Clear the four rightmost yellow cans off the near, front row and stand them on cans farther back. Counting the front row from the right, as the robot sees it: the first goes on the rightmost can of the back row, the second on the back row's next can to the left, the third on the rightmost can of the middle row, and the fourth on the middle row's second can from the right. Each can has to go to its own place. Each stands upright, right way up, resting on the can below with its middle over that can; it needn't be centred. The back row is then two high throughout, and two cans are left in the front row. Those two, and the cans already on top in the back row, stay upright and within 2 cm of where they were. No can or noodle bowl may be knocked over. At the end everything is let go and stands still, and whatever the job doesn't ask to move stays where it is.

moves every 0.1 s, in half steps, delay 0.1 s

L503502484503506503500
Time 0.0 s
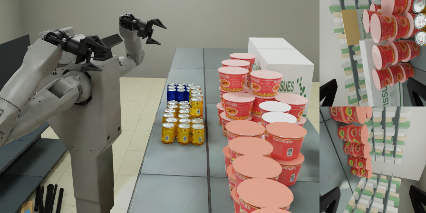C520 R448581607589531467529405489089e354635558 L506584759588535468468594516089e467633858

L505506466508510505500
R498496501 L506510442516518509500
L508514424519524510500
L506510442514518508500
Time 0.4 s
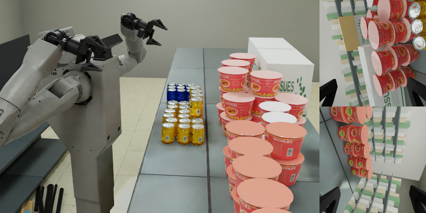C520 R448581607589531467529405489089e354635558 L507585752584540464467591524089e470629857

L503514445516516509500
L504518435517518513500
L502516437517518511500
L501522434517520511500
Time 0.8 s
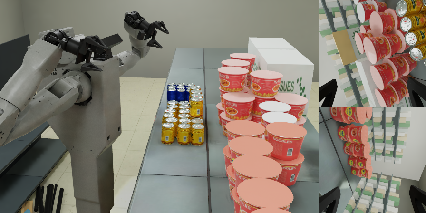C520 R448581607589531467529405489089e354635558 L508587740577549459465586537089e476619853

L498526432517520513500e523438475
L501524440517516511500e519440476
L492522433519520510500e522428468
L488520421519522510500e532420458
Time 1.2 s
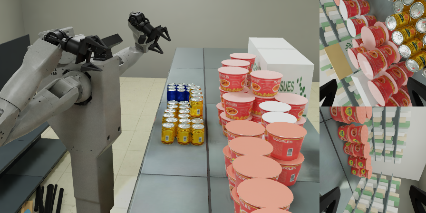C520 R447581607589531467529405489089e354635558 L509593730567560456462579549089e481611849

L490518433518518508500
L490532440517516513500
L492540437519516516500
L493540441518516515500
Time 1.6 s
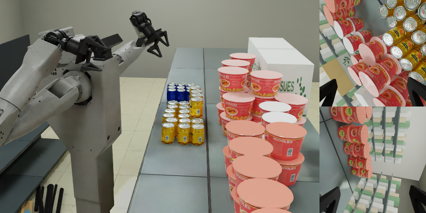C520 R447581607589531467529405489089e354635558 L507597717557569455464570562089e487598841

L490542440518516515500
L489546442517514517500
L490546444517512517500
L488552445519512516500
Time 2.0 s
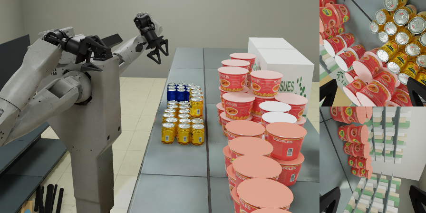C520 R447581607589531467529405489089e354635558 L505605706545579458464559572089e494590832

L486554445519512516500
L488556445517512517500
L488560449518510519500
L488562451518508519500e527462435
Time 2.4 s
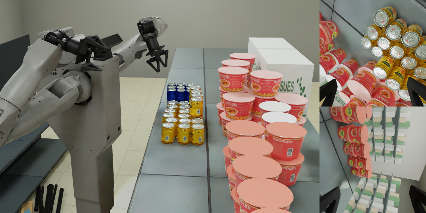C520 R447581607589531467529405489089e354635558 L503615695532588464464546581089e502584820

L486564452520506518500e523460430
L488560455519504516500
L488560455516504515500
L489570459518502519500
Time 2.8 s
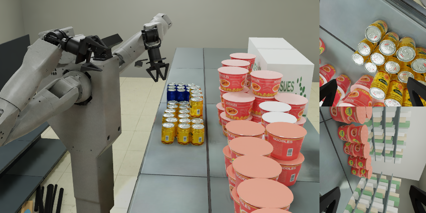C520 R447581607589531467529405489089e354635558 L501626686520594474463532587089e507578808

L494548477513500512500e505472456
L496546478510498511500e499466458
L499546475512496510500
L501560468514496514500
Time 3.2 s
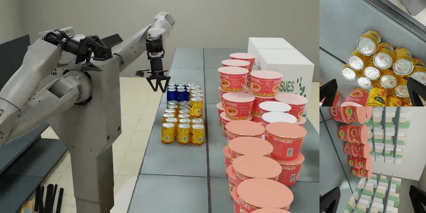C520 R447581607589531467529405489089e354635558 L501637681511598482459521589089e511575798

L499550481510498511500
L503552486510492509500e501478457
L512556485512488508500e497470450
L516562479514488508500
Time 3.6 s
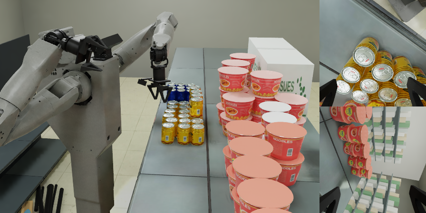C520 R447581607589531467529405489089e354635558 L502648678503599489453511588089e514575789

L505540483508494505500
L510540492508492505500e497480463
L519540495508488504500e489472466
L524534489506488500500
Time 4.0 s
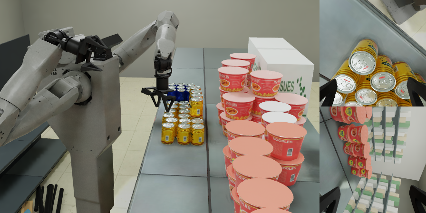C520 R447581607589531467529405489089e354635558 L504658675499600495447503585089e515573781

L513526489504492500500
L511526496504492500500e491480471
L508520499504494500500e484470474
L508510497
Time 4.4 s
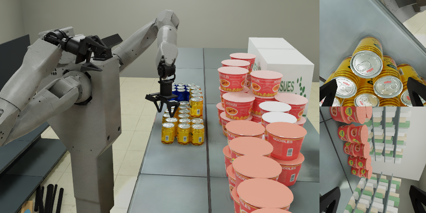C520 R447581607589531467529405489089e354635558 L508664674499600498441501581089e514570776

L505504492501498497500
L510510498
L509514501503494501500e487478481
L511516500503494501500e483474478
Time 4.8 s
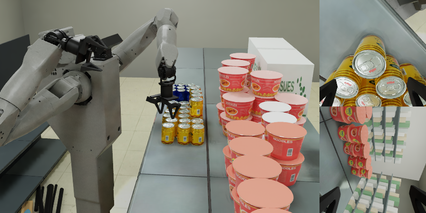C520 R447581607589531467529405489089e354635558 L509665673500600498440501580089e513568773

L510508498
L502498493
hold
hold
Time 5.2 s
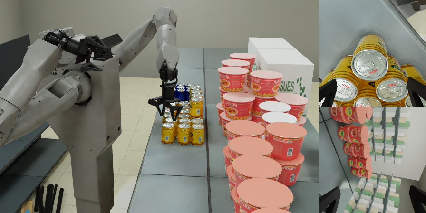C520 R447581607589531467529405489089e354635558 L510667673499600500439500579089e512565770

hold
L498512494
L492524490
L487534488
L483538489e498492460
L489542493e494490462
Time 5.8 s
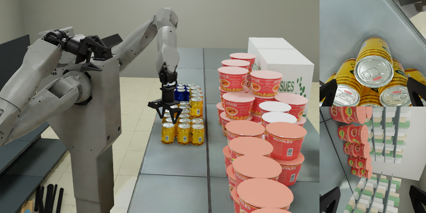C520 R447581607589531467529405489089e354635558 L510671671500600499439501579089e513566768

L496544500
L501532504
L503522509
L506512511503498501486e488484492
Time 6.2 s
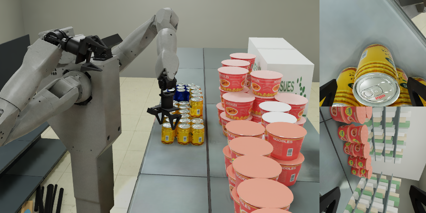C520 R447581607589531467529405489089e354635558 L509677670500600499439501579089e512566763

L505504509500498500486e481476490
L502500506502500499463
L497496499500502500471
L496500501500502500480
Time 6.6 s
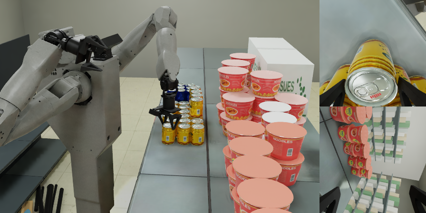C520 R447581607589531467529405489089e354635558 L511679672500600499438501578066e511564762

L496500501500500500480
L496500501500500500480
L495482498
L495464493
L496432489
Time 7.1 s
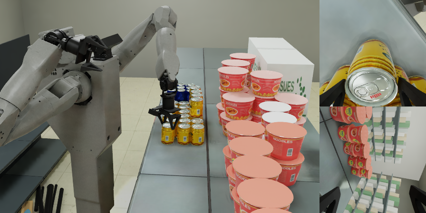C520 R447581607589531467529405489089e354635558 L510678672500600500438500579066e510563762

L500410483
L505398485
L508396488
L507418495
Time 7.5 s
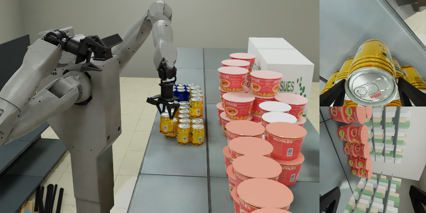C520 R447581607589531467529405489089e354635558 L509662670500600501439499579066e504556765

L507438495
L503468497
L501486497e502504506
L501494497e508506504
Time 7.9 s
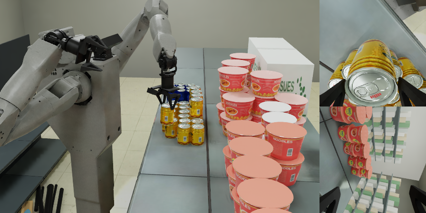C520 R447581607589531467529405489089e354635558 L509652670500600500439500579066e500553768

L502496499
L504498500
L504498500
L504498499
hold
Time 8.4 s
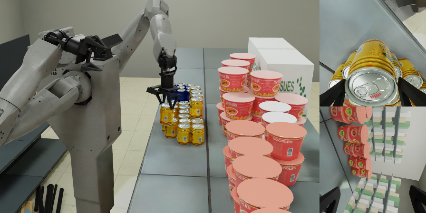C520 R447581607589531467529405489089e354635558 L509652669500600500439500579066e501553768

hold
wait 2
L523500500
L546498498
L567498492
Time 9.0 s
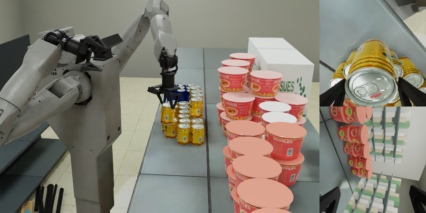C520 R447581607589531467529405489089e354635558 L512651669500600500439500579066e501554768

L574502492
L562504494
L560502495
L564500494e524524491
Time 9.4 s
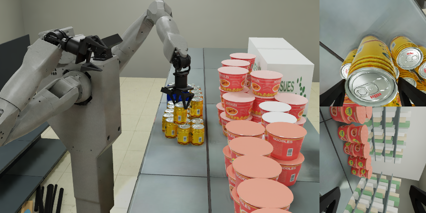C520 R447581607589531467529405489089e354635558 L526652669500600499438500578066e504557767

L559502491e522524490
L552506491
L544506497
L543500495
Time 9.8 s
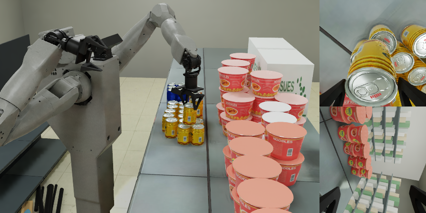C520 R447581607589531467529405489089e354635558 L537652668500600500438500578066e508561766

L532500495
L521506494
L516510496
L516510496
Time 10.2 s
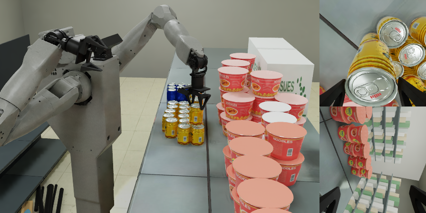C520 R447581607589531467529405489089e354635558 L544652668500600499438501578066e510562765

L512508498e496494482
L505510496e493490481
L500510494
L497510492
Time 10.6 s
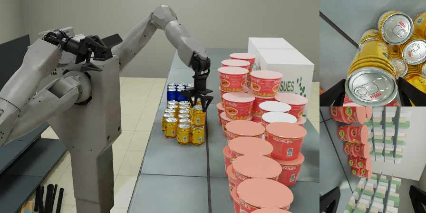C520 R447581607589531467529405489089e354635558 L547655668500600500437499578066e510562763

L496510495
L497508497501502502514
L497504497501502502511e497494491
L497504497500500500509e495494491
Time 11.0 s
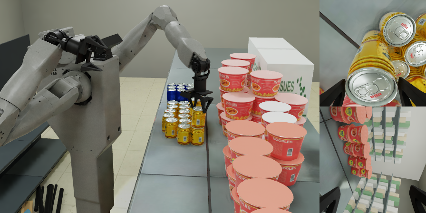C520 R447581607589531467529405489089e354635558 L547656667500600500438500578071e510562762

L495504498
L497504499
hold
hold
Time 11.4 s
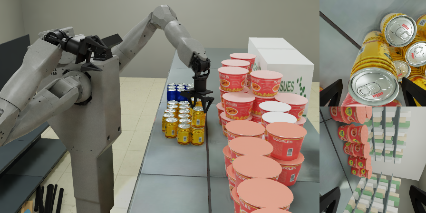C520 R447581607589531467529405489089e354635558 L547656667500600499438500578075e509561762

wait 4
L498470501
L494440502
L469446514
L448464521497496499500
L437482532500492500500
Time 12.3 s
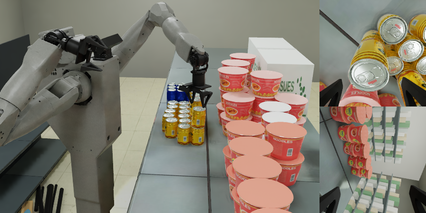C520 R447581607589531467529405489089e354635558 L543648668500600500438500578075e506558763

L435494532500492500507
L435498532500494500507e488494547
L431500534500494500505e489498551
L437510532498494501505
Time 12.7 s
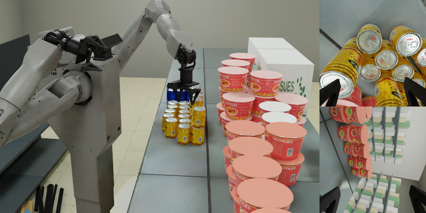C520 R447581607589531467529405489089e354635558 L529647674500600501433500575081e501555771

L442524532498494501500
L441530530500492500500
L450544525501494502500
L462552518501496502500
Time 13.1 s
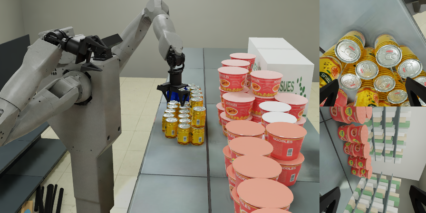C520 R447581607589531467529405489089e354635558 L518653680500600500430500571085e501555778

L471550515
L477542513501496502500e521522505
L484534508e518518502
L491532503
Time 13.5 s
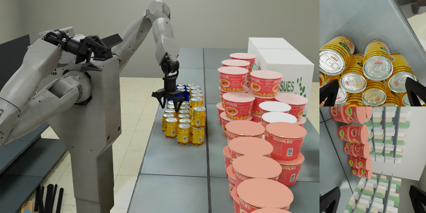C520 R447581607589531467529405489089e354635558 L513661683501600500428500569085e503557779

L492526503
L492522503
L494518502500498500500
L494516502e498496490
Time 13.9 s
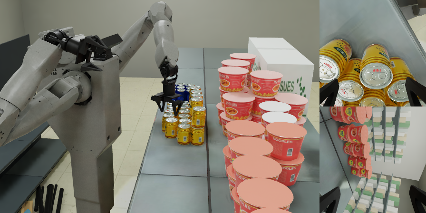C520 R447581607589531467529405489089e354635558 L512666683501600499428501569085e505559778

L495516504e496494489
L495516504
L496510500
L496506500
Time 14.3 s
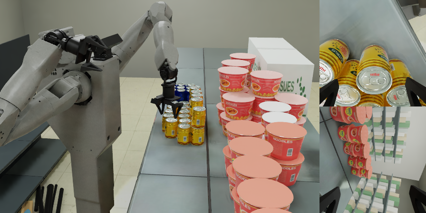C520 R447581607589531467529405489089e354635558 L511669684501600500427501568085e505559777

hold
hold
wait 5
L496512500500504500500
L491526499500510500500
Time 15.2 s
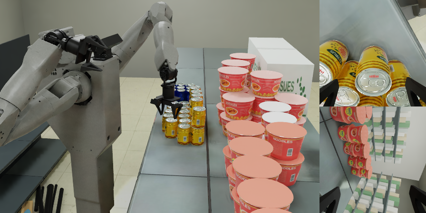C520 R447581607589531467529405489089e354635558 L511670684500600499427501568085e506560777

L492540501501510502500
L497548503
L508536510
L516522520
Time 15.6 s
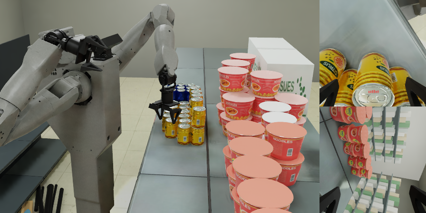C520 R447581607589531467529405489089e354635558 L510677683500600499430501572085e508562775

L520506520500500500490
L521498518499500498490e491494516
L515496512499498498464e491492510
L508494504499500498470
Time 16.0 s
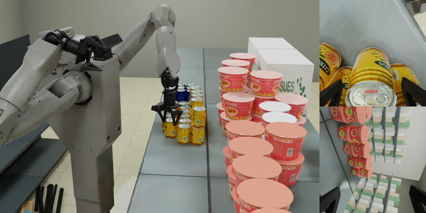C520 R447581607589531467529405489089e354635558 L513679687500600500430500572069e509563776

L503496501500500500483
L502496499500500500482
L502496499500500500482
L499478496
L495460491
L491430488
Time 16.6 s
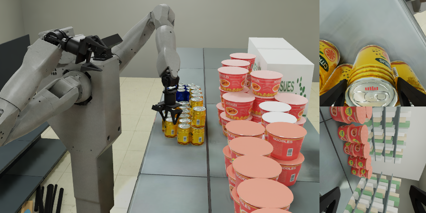C520 R447581607589531467529405489089e354635558 L512678688500600500430499572064e507562777

L491412486
L496400489
L497396491e462474535
L498416494e474484533
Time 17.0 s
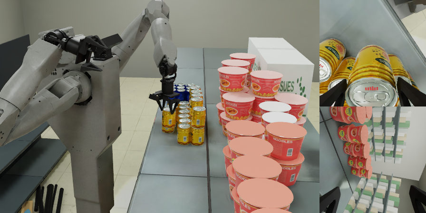C520 R447581607589531467529405489089e354635558 L509662686499600501431498572064e501555779

L500440496
L504470500
L504488500
L504496500
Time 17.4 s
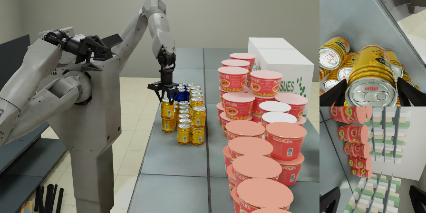C520 R447581607589531467529405489089e354635558 L508652685499600500431499572064e497553783

L504496500
L504496499
L504496499
L504496499
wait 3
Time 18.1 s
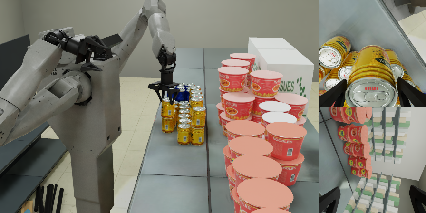C520 R447581607589531467529405489089e354635558 L509652685499600500431500572064e497553783

hold
L523500498500498500490
L548500497500494500490
L569502491499492498490
L574504492500492500490
L559506493501494502490
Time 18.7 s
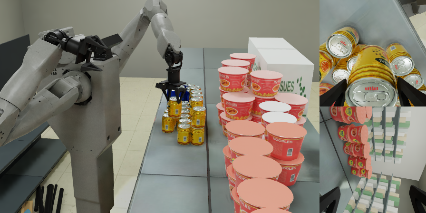C520 R447581607589531467529405489089e354635558 L519651685500600500427501568064e499555783

L559506493501494502490e526522490
L566504493500494500490e528524490
L561506492500494500490
L554510495
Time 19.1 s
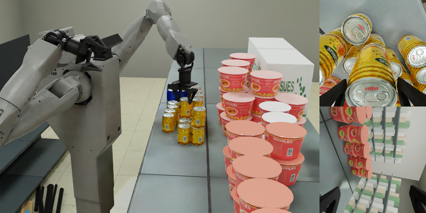C520 R447581607589531467529405489089e354635558 L532651684500600500424500565064e503558780

L547508493
L541506491
L530506495
L523510498
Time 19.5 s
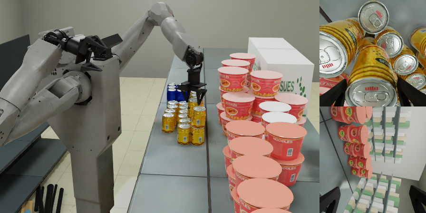C520 R447581607589531467529405489089e354635558 L542652683500600500423500564064e506560778

L518512498
L516512496
L512512498e512512498
L508514497e510512498
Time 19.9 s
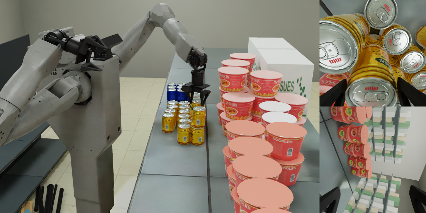C520 R447581607589531467529405489089e354635558 L545653683500600500423500564064e507562777

L501518497
L499518498
L499514498
L497512499498500501514
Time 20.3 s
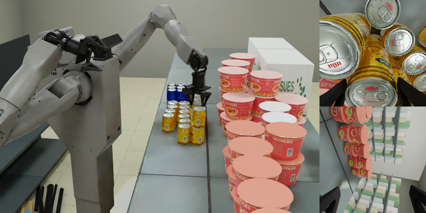C520 R447581607589531467529405489089e354635558 L546656682499600501423499564064e509563776

L497508499498500501513
L498504501500500500511
L498506501
L497506499
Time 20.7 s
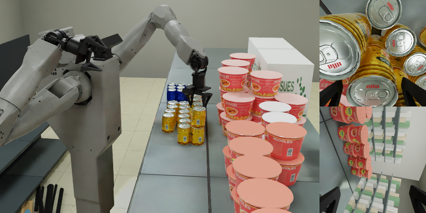C520 R447581607589531467529405489089e354635558 L546656682500600500423500564075e509563777

L497504499
L498504501
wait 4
L498468501
L496436501
L469442516
L450462525497504497500
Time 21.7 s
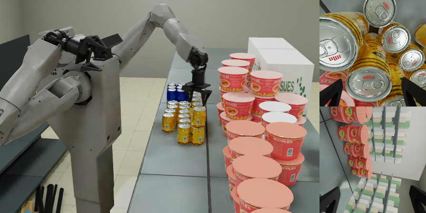C520 R447581607589531467529405489089e354635558 L545651683500600501423499564075e507562778

L433484538498506501500
L432496542501504502507e484504559
L435498539500504500507e485508557
L434500539
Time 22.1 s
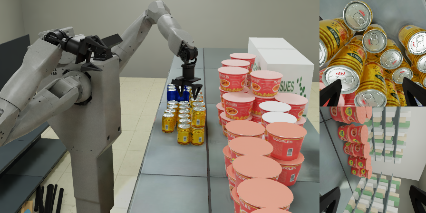C520 R447581607589531467529405489089e354635558 L533647689501600500425500566079e501559787

L457498527
L460508523500504500505
L453522528498506501505
L435530537501506502500
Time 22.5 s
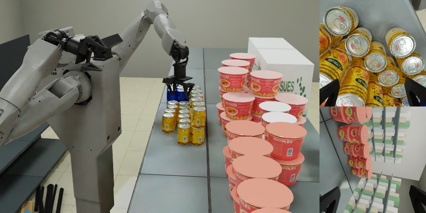C520 R447581607589531467529405489089e354635558 L523648694501600499427501568084e499560795

L458518526
L472528517500502500500e508518521
L474544516e514524516
L465556519501504502500
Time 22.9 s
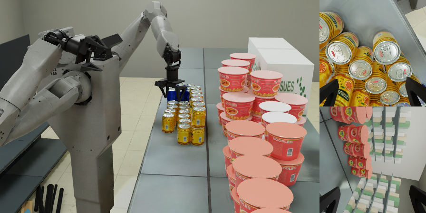C520 R447581607589531467529405489089e354635558 L516653699502600500428502570086e498561799

L468548518
L483538511
L489532506
L491528505501502502500
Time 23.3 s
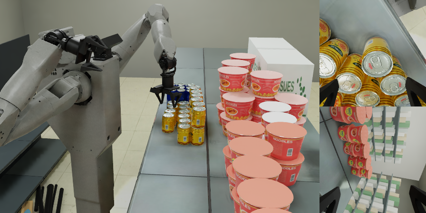C520 R447581607589531467529405489089e354635558 L511662701501600500429501571086e501565801

L493524505
L495520504
L495518504
L495518504
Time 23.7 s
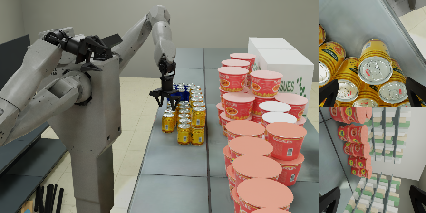C520 R447581607589531467529405489089e354635558 L510666702501600500430501571086e502566800

L495518504e498494494
L497516503e497492492
L495508504
L496500500
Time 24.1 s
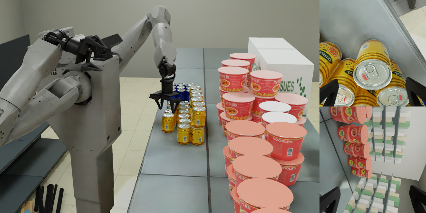C520 R447581607589531467529405489089e354635558 L510670703500600500429500571086e503567800

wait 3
L495512498
L494526496
L495540498
L496550501
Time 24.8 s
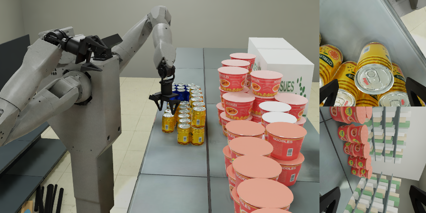C520 R447581607589531467529405489089e354635558 L509672702501600499430502572086e504567799

L501538508
L506524515
L511508513500500500489
L512502510500500500489e491492505
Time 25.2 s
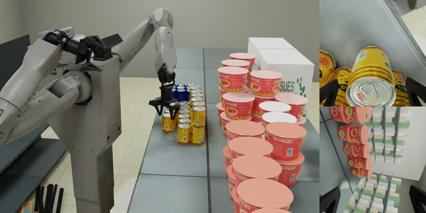C520 R447581607589531467529405489089e354635558 L509678703500600500430500571083e507570797

L508500505500500500464e492492501
L505498502500500500471
L500500500500500500482
L500500500500500500482
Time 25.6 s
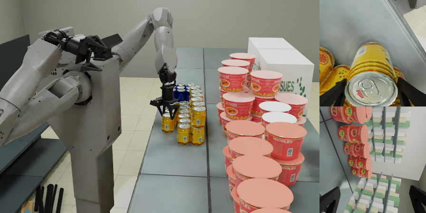C520 R447581607589531467529405489089e354635558 L510679705500600500430500572064e505569798

L500500500500500500482
L500476494
L498452488
L497422463
L504408441
L503408427
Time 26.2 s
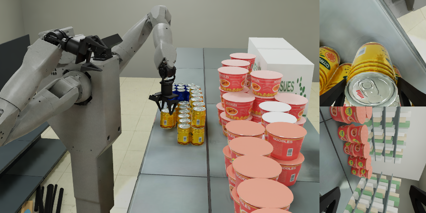C520 R447581607589531467529405489089e354635558 L509669700498600500430499572064e503565796

L502414425
L502432437
L504448452
L502476478
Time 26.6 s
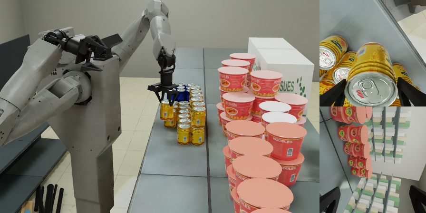C520 R447581607589531467529405489089e354635558 L508654687500600500431500572064e500558787

L502490495
L503498501
L503498501
L503496501
L503498501
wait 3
L514498486500510500490
L529498474500518500490
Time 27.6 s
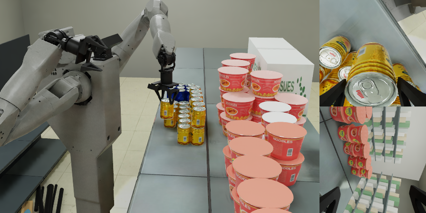C520 R447581607589531467529405489089e354635558 L509652685499600500431500573064e500556784

L547500459499526498490
L550506452500532500490
L548508450501522502490
L543508454500508500490
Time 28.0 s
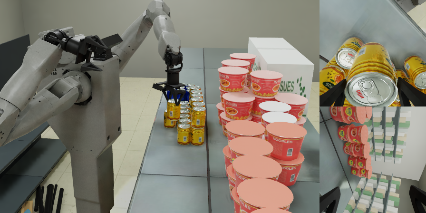C520 R447581607589531467529405489089e354635558 L518651678500600499445500583064e503557778

L536506463
L523504475e517514477
L518506479e516514481
L515510482
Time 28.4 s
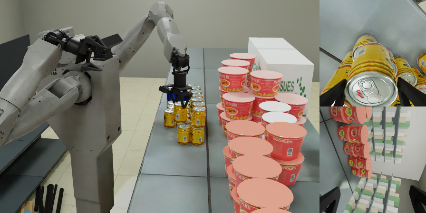C520 R447581607589531467529405489089e354635558 L524652671500600500447500585064e506559772

L515510484
L512510485
L505506490
L502510495
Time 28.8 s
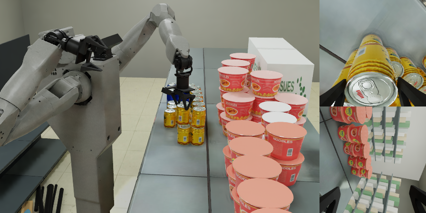C520 R447581607589531467529405489089e354635558 L527653669500600500446500584064e508561769

L501514497
L501518497
L501520497e497496486
L501512497500502500514e496494489
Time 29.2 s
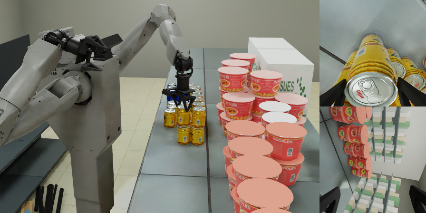C520 R447581607589531467529405489089e354635558 L527655669500600500446500584064e509562769

L496504495500502500513
L494500496500502500511
L497504499
L497504499
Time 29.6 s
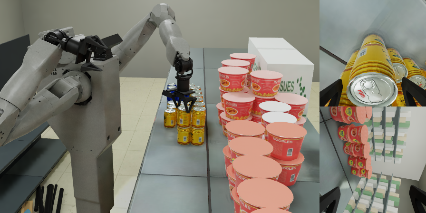C520 R447581607589531467529405489089e354635558 L528656668500600500447501585076e508561767

L498506501
L498504501
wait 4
L501470502
L500440504
L492444531
L485464552497496499500
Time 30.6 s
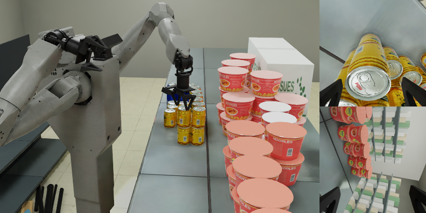C520 R447581607589531467529405489089e354635558 L527650669500600501447499585076e506559769

L479484572
L479496576500494500505
L478496574500494500505e486512582
L478492574e484516585
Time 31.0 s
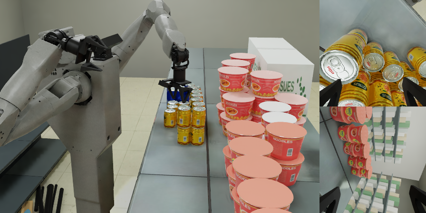C520 R447581607589531467529405489089e354635558 L523647682500600500445500584078e502557782

L489494547
L488498547498496501500
L483502557
L476502573499496498500
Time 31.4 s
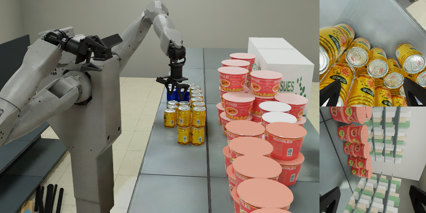C520 R447581607589531467529405489089e354635558 L520647693499600500444500583080e499560794

L488496547
L488506543499496498506
L483524553500496500506
L477532566e488538571
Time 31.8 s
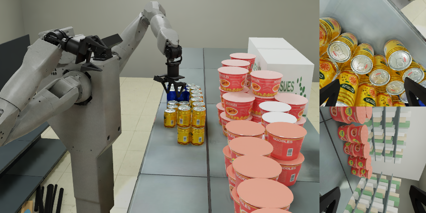C520 R447581607589531467529405489089e354635558 L516649703500600500442500582083e496562805

L487518541
L491528529498496501500
L490544529
L486550533500496500500
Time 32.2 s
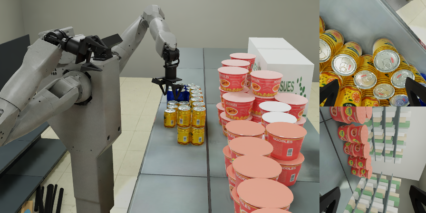C520 R447581607589531467529405489089e354635558 L514655712500600500441500581085e494568814

L489542528
L495532517
L497528510
L496526508
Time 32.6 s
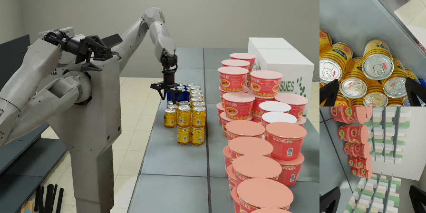C520 R447581607589531467529405489089e354635558 L512662717500600500440500580085e495571817

L498522507
L498518507500498500500e509518507
L500516504e509518507
L498518505
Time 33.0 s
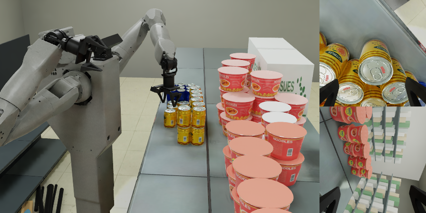C520 R447581607589531467529405489089e354635558 L512667718500600500439500579085e496573818

L497516503
L499512503
L499508503
L501504502
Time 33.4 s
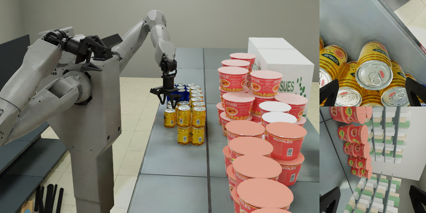C520 R447581607589531467529405489089e354635558 L512669718500600500439500579085e497575818

hold
hold
L500516504
L500528506
L498542507
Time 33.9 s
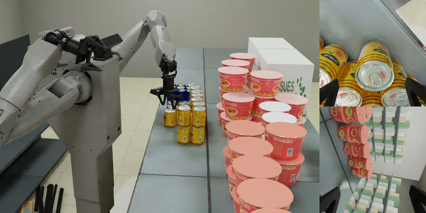C520 R447581607589531467529405489089e354635558 L512670719501600499439501579085e497576819

L499548503
L501534504
L503520508
L507506506500498500490
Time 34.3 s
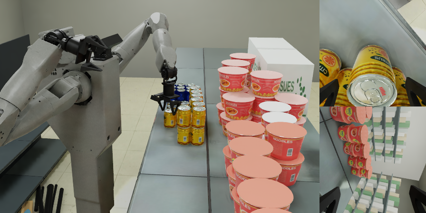C520 R447581607589531467529405489089e354635558 L512678720499600500439500579085e500579818

L508502505500498500490
L505498502500500500465
L503498503500500500471
L503498501500500500480
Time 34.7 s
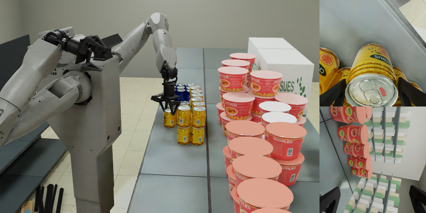C520 R447581607589531467529405489089e354635558 L513679721500600500438500579066e500579818

L503498501500500500480
L503498501500500500480
L500474494
L498452488
L498424465
L503408444e496466472
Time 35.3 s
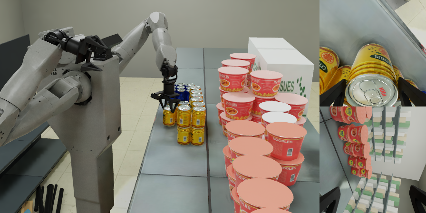C520 R447581607589531467529405489089e354635558 L512674720498600500438498578066e499577818

L502406431e504460452
L501416427
L497438441
L498452454
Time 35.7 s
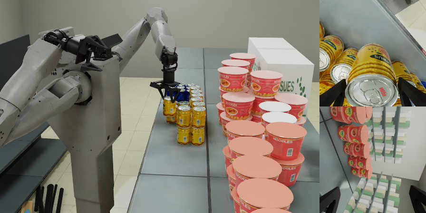C520 R447581607589531467529405489089e354635558 L512656707499600499439500579066e499570810

L500476477
L502490493
hold
hold
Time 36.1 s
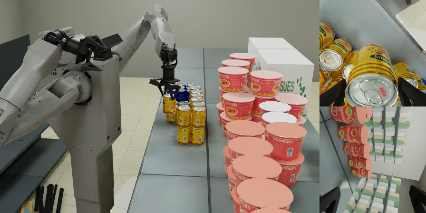C520 R447581607589531467529405489089e354635558 L511652702499600500439500579066e499566805

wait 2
L522498479
L545498460
L559502446
L552506449
L542506457
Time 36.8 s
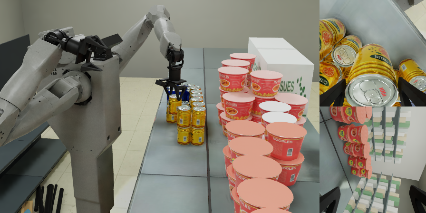C520 R447581607589531467529405489089e354635558 L520652696499600500438499578066e502566799

L528504471
L523506475
L521506477
L522506479e516512481
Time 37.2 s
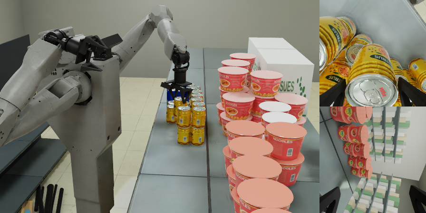C520 R447581607589531467529405489089e354635558 L525653691499600500438499578066e506566792

L516506481e515510484
L512506485
L505508492
L502512495
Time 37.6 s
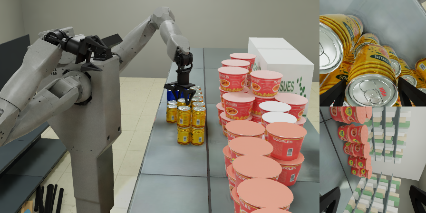C520 R447581607589531467529405489089e354635558 L529654688499600500438500578066e508567789

L501516497
L503518497
L501514497
L499506496500502500514
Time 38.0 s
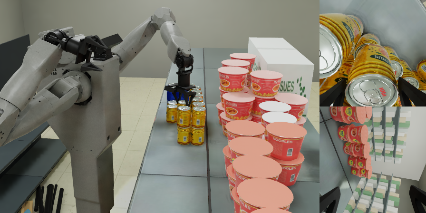C520 R447581607589531467529405489089e354635558 L529656688499600500438499578066e509568789

L499502496499502498509e495492493
L499502498499500498507
hold
L498504501
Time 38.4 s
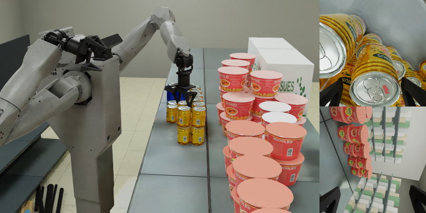C520 R447581607589531467529405489089e354635558 L529655687500600499438501578074e509567788

L498504501
hold
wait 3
L500478500
L500454500
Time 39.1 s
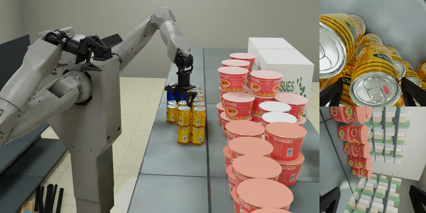C520 R447581607589531467529405489089e354635558 L529655687500600499438501578074e508567788

L497428497
L496410489
L484410480
L474416476
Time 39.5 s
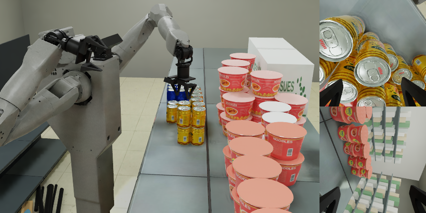C520 R447581607589531467529405489089e354635558 L528643686499600500438500578074e505563789

L475438479
L484456485e493490492
L493478494e501500497
L500496500
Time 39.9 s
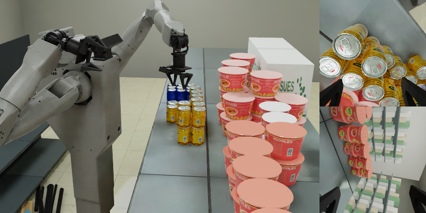C520 R447581607589531467529405489089e354635558 L523631682500600499439501579074e501558787

L503502503
L503500503
hold
hold
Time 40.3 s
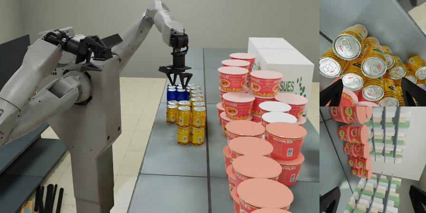C520 R447581607589531467529405489089e354635558 L523631682500600499439500579074e501559787

hold
hold
hold
hold
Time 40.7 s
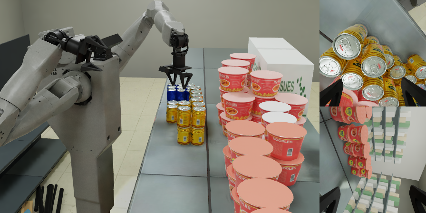C520 R447581607589531467529405489089e354635558 L523631682500600499438500579074e501559787

hold
hold
hold
hold
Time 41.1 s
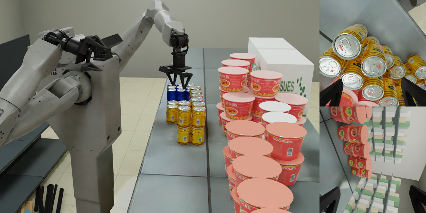C520 R447581607589531467529405489089e354635558 L523631682500600499438500579074e501559787

hold
hold
hold
hold
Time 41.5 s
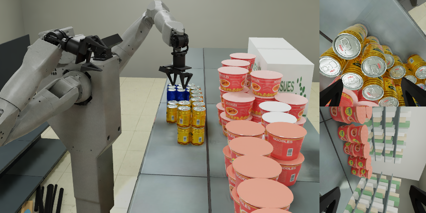C520 R447581607589531467529405489089e354635558 L523631682500600499438500579074e501559787

done
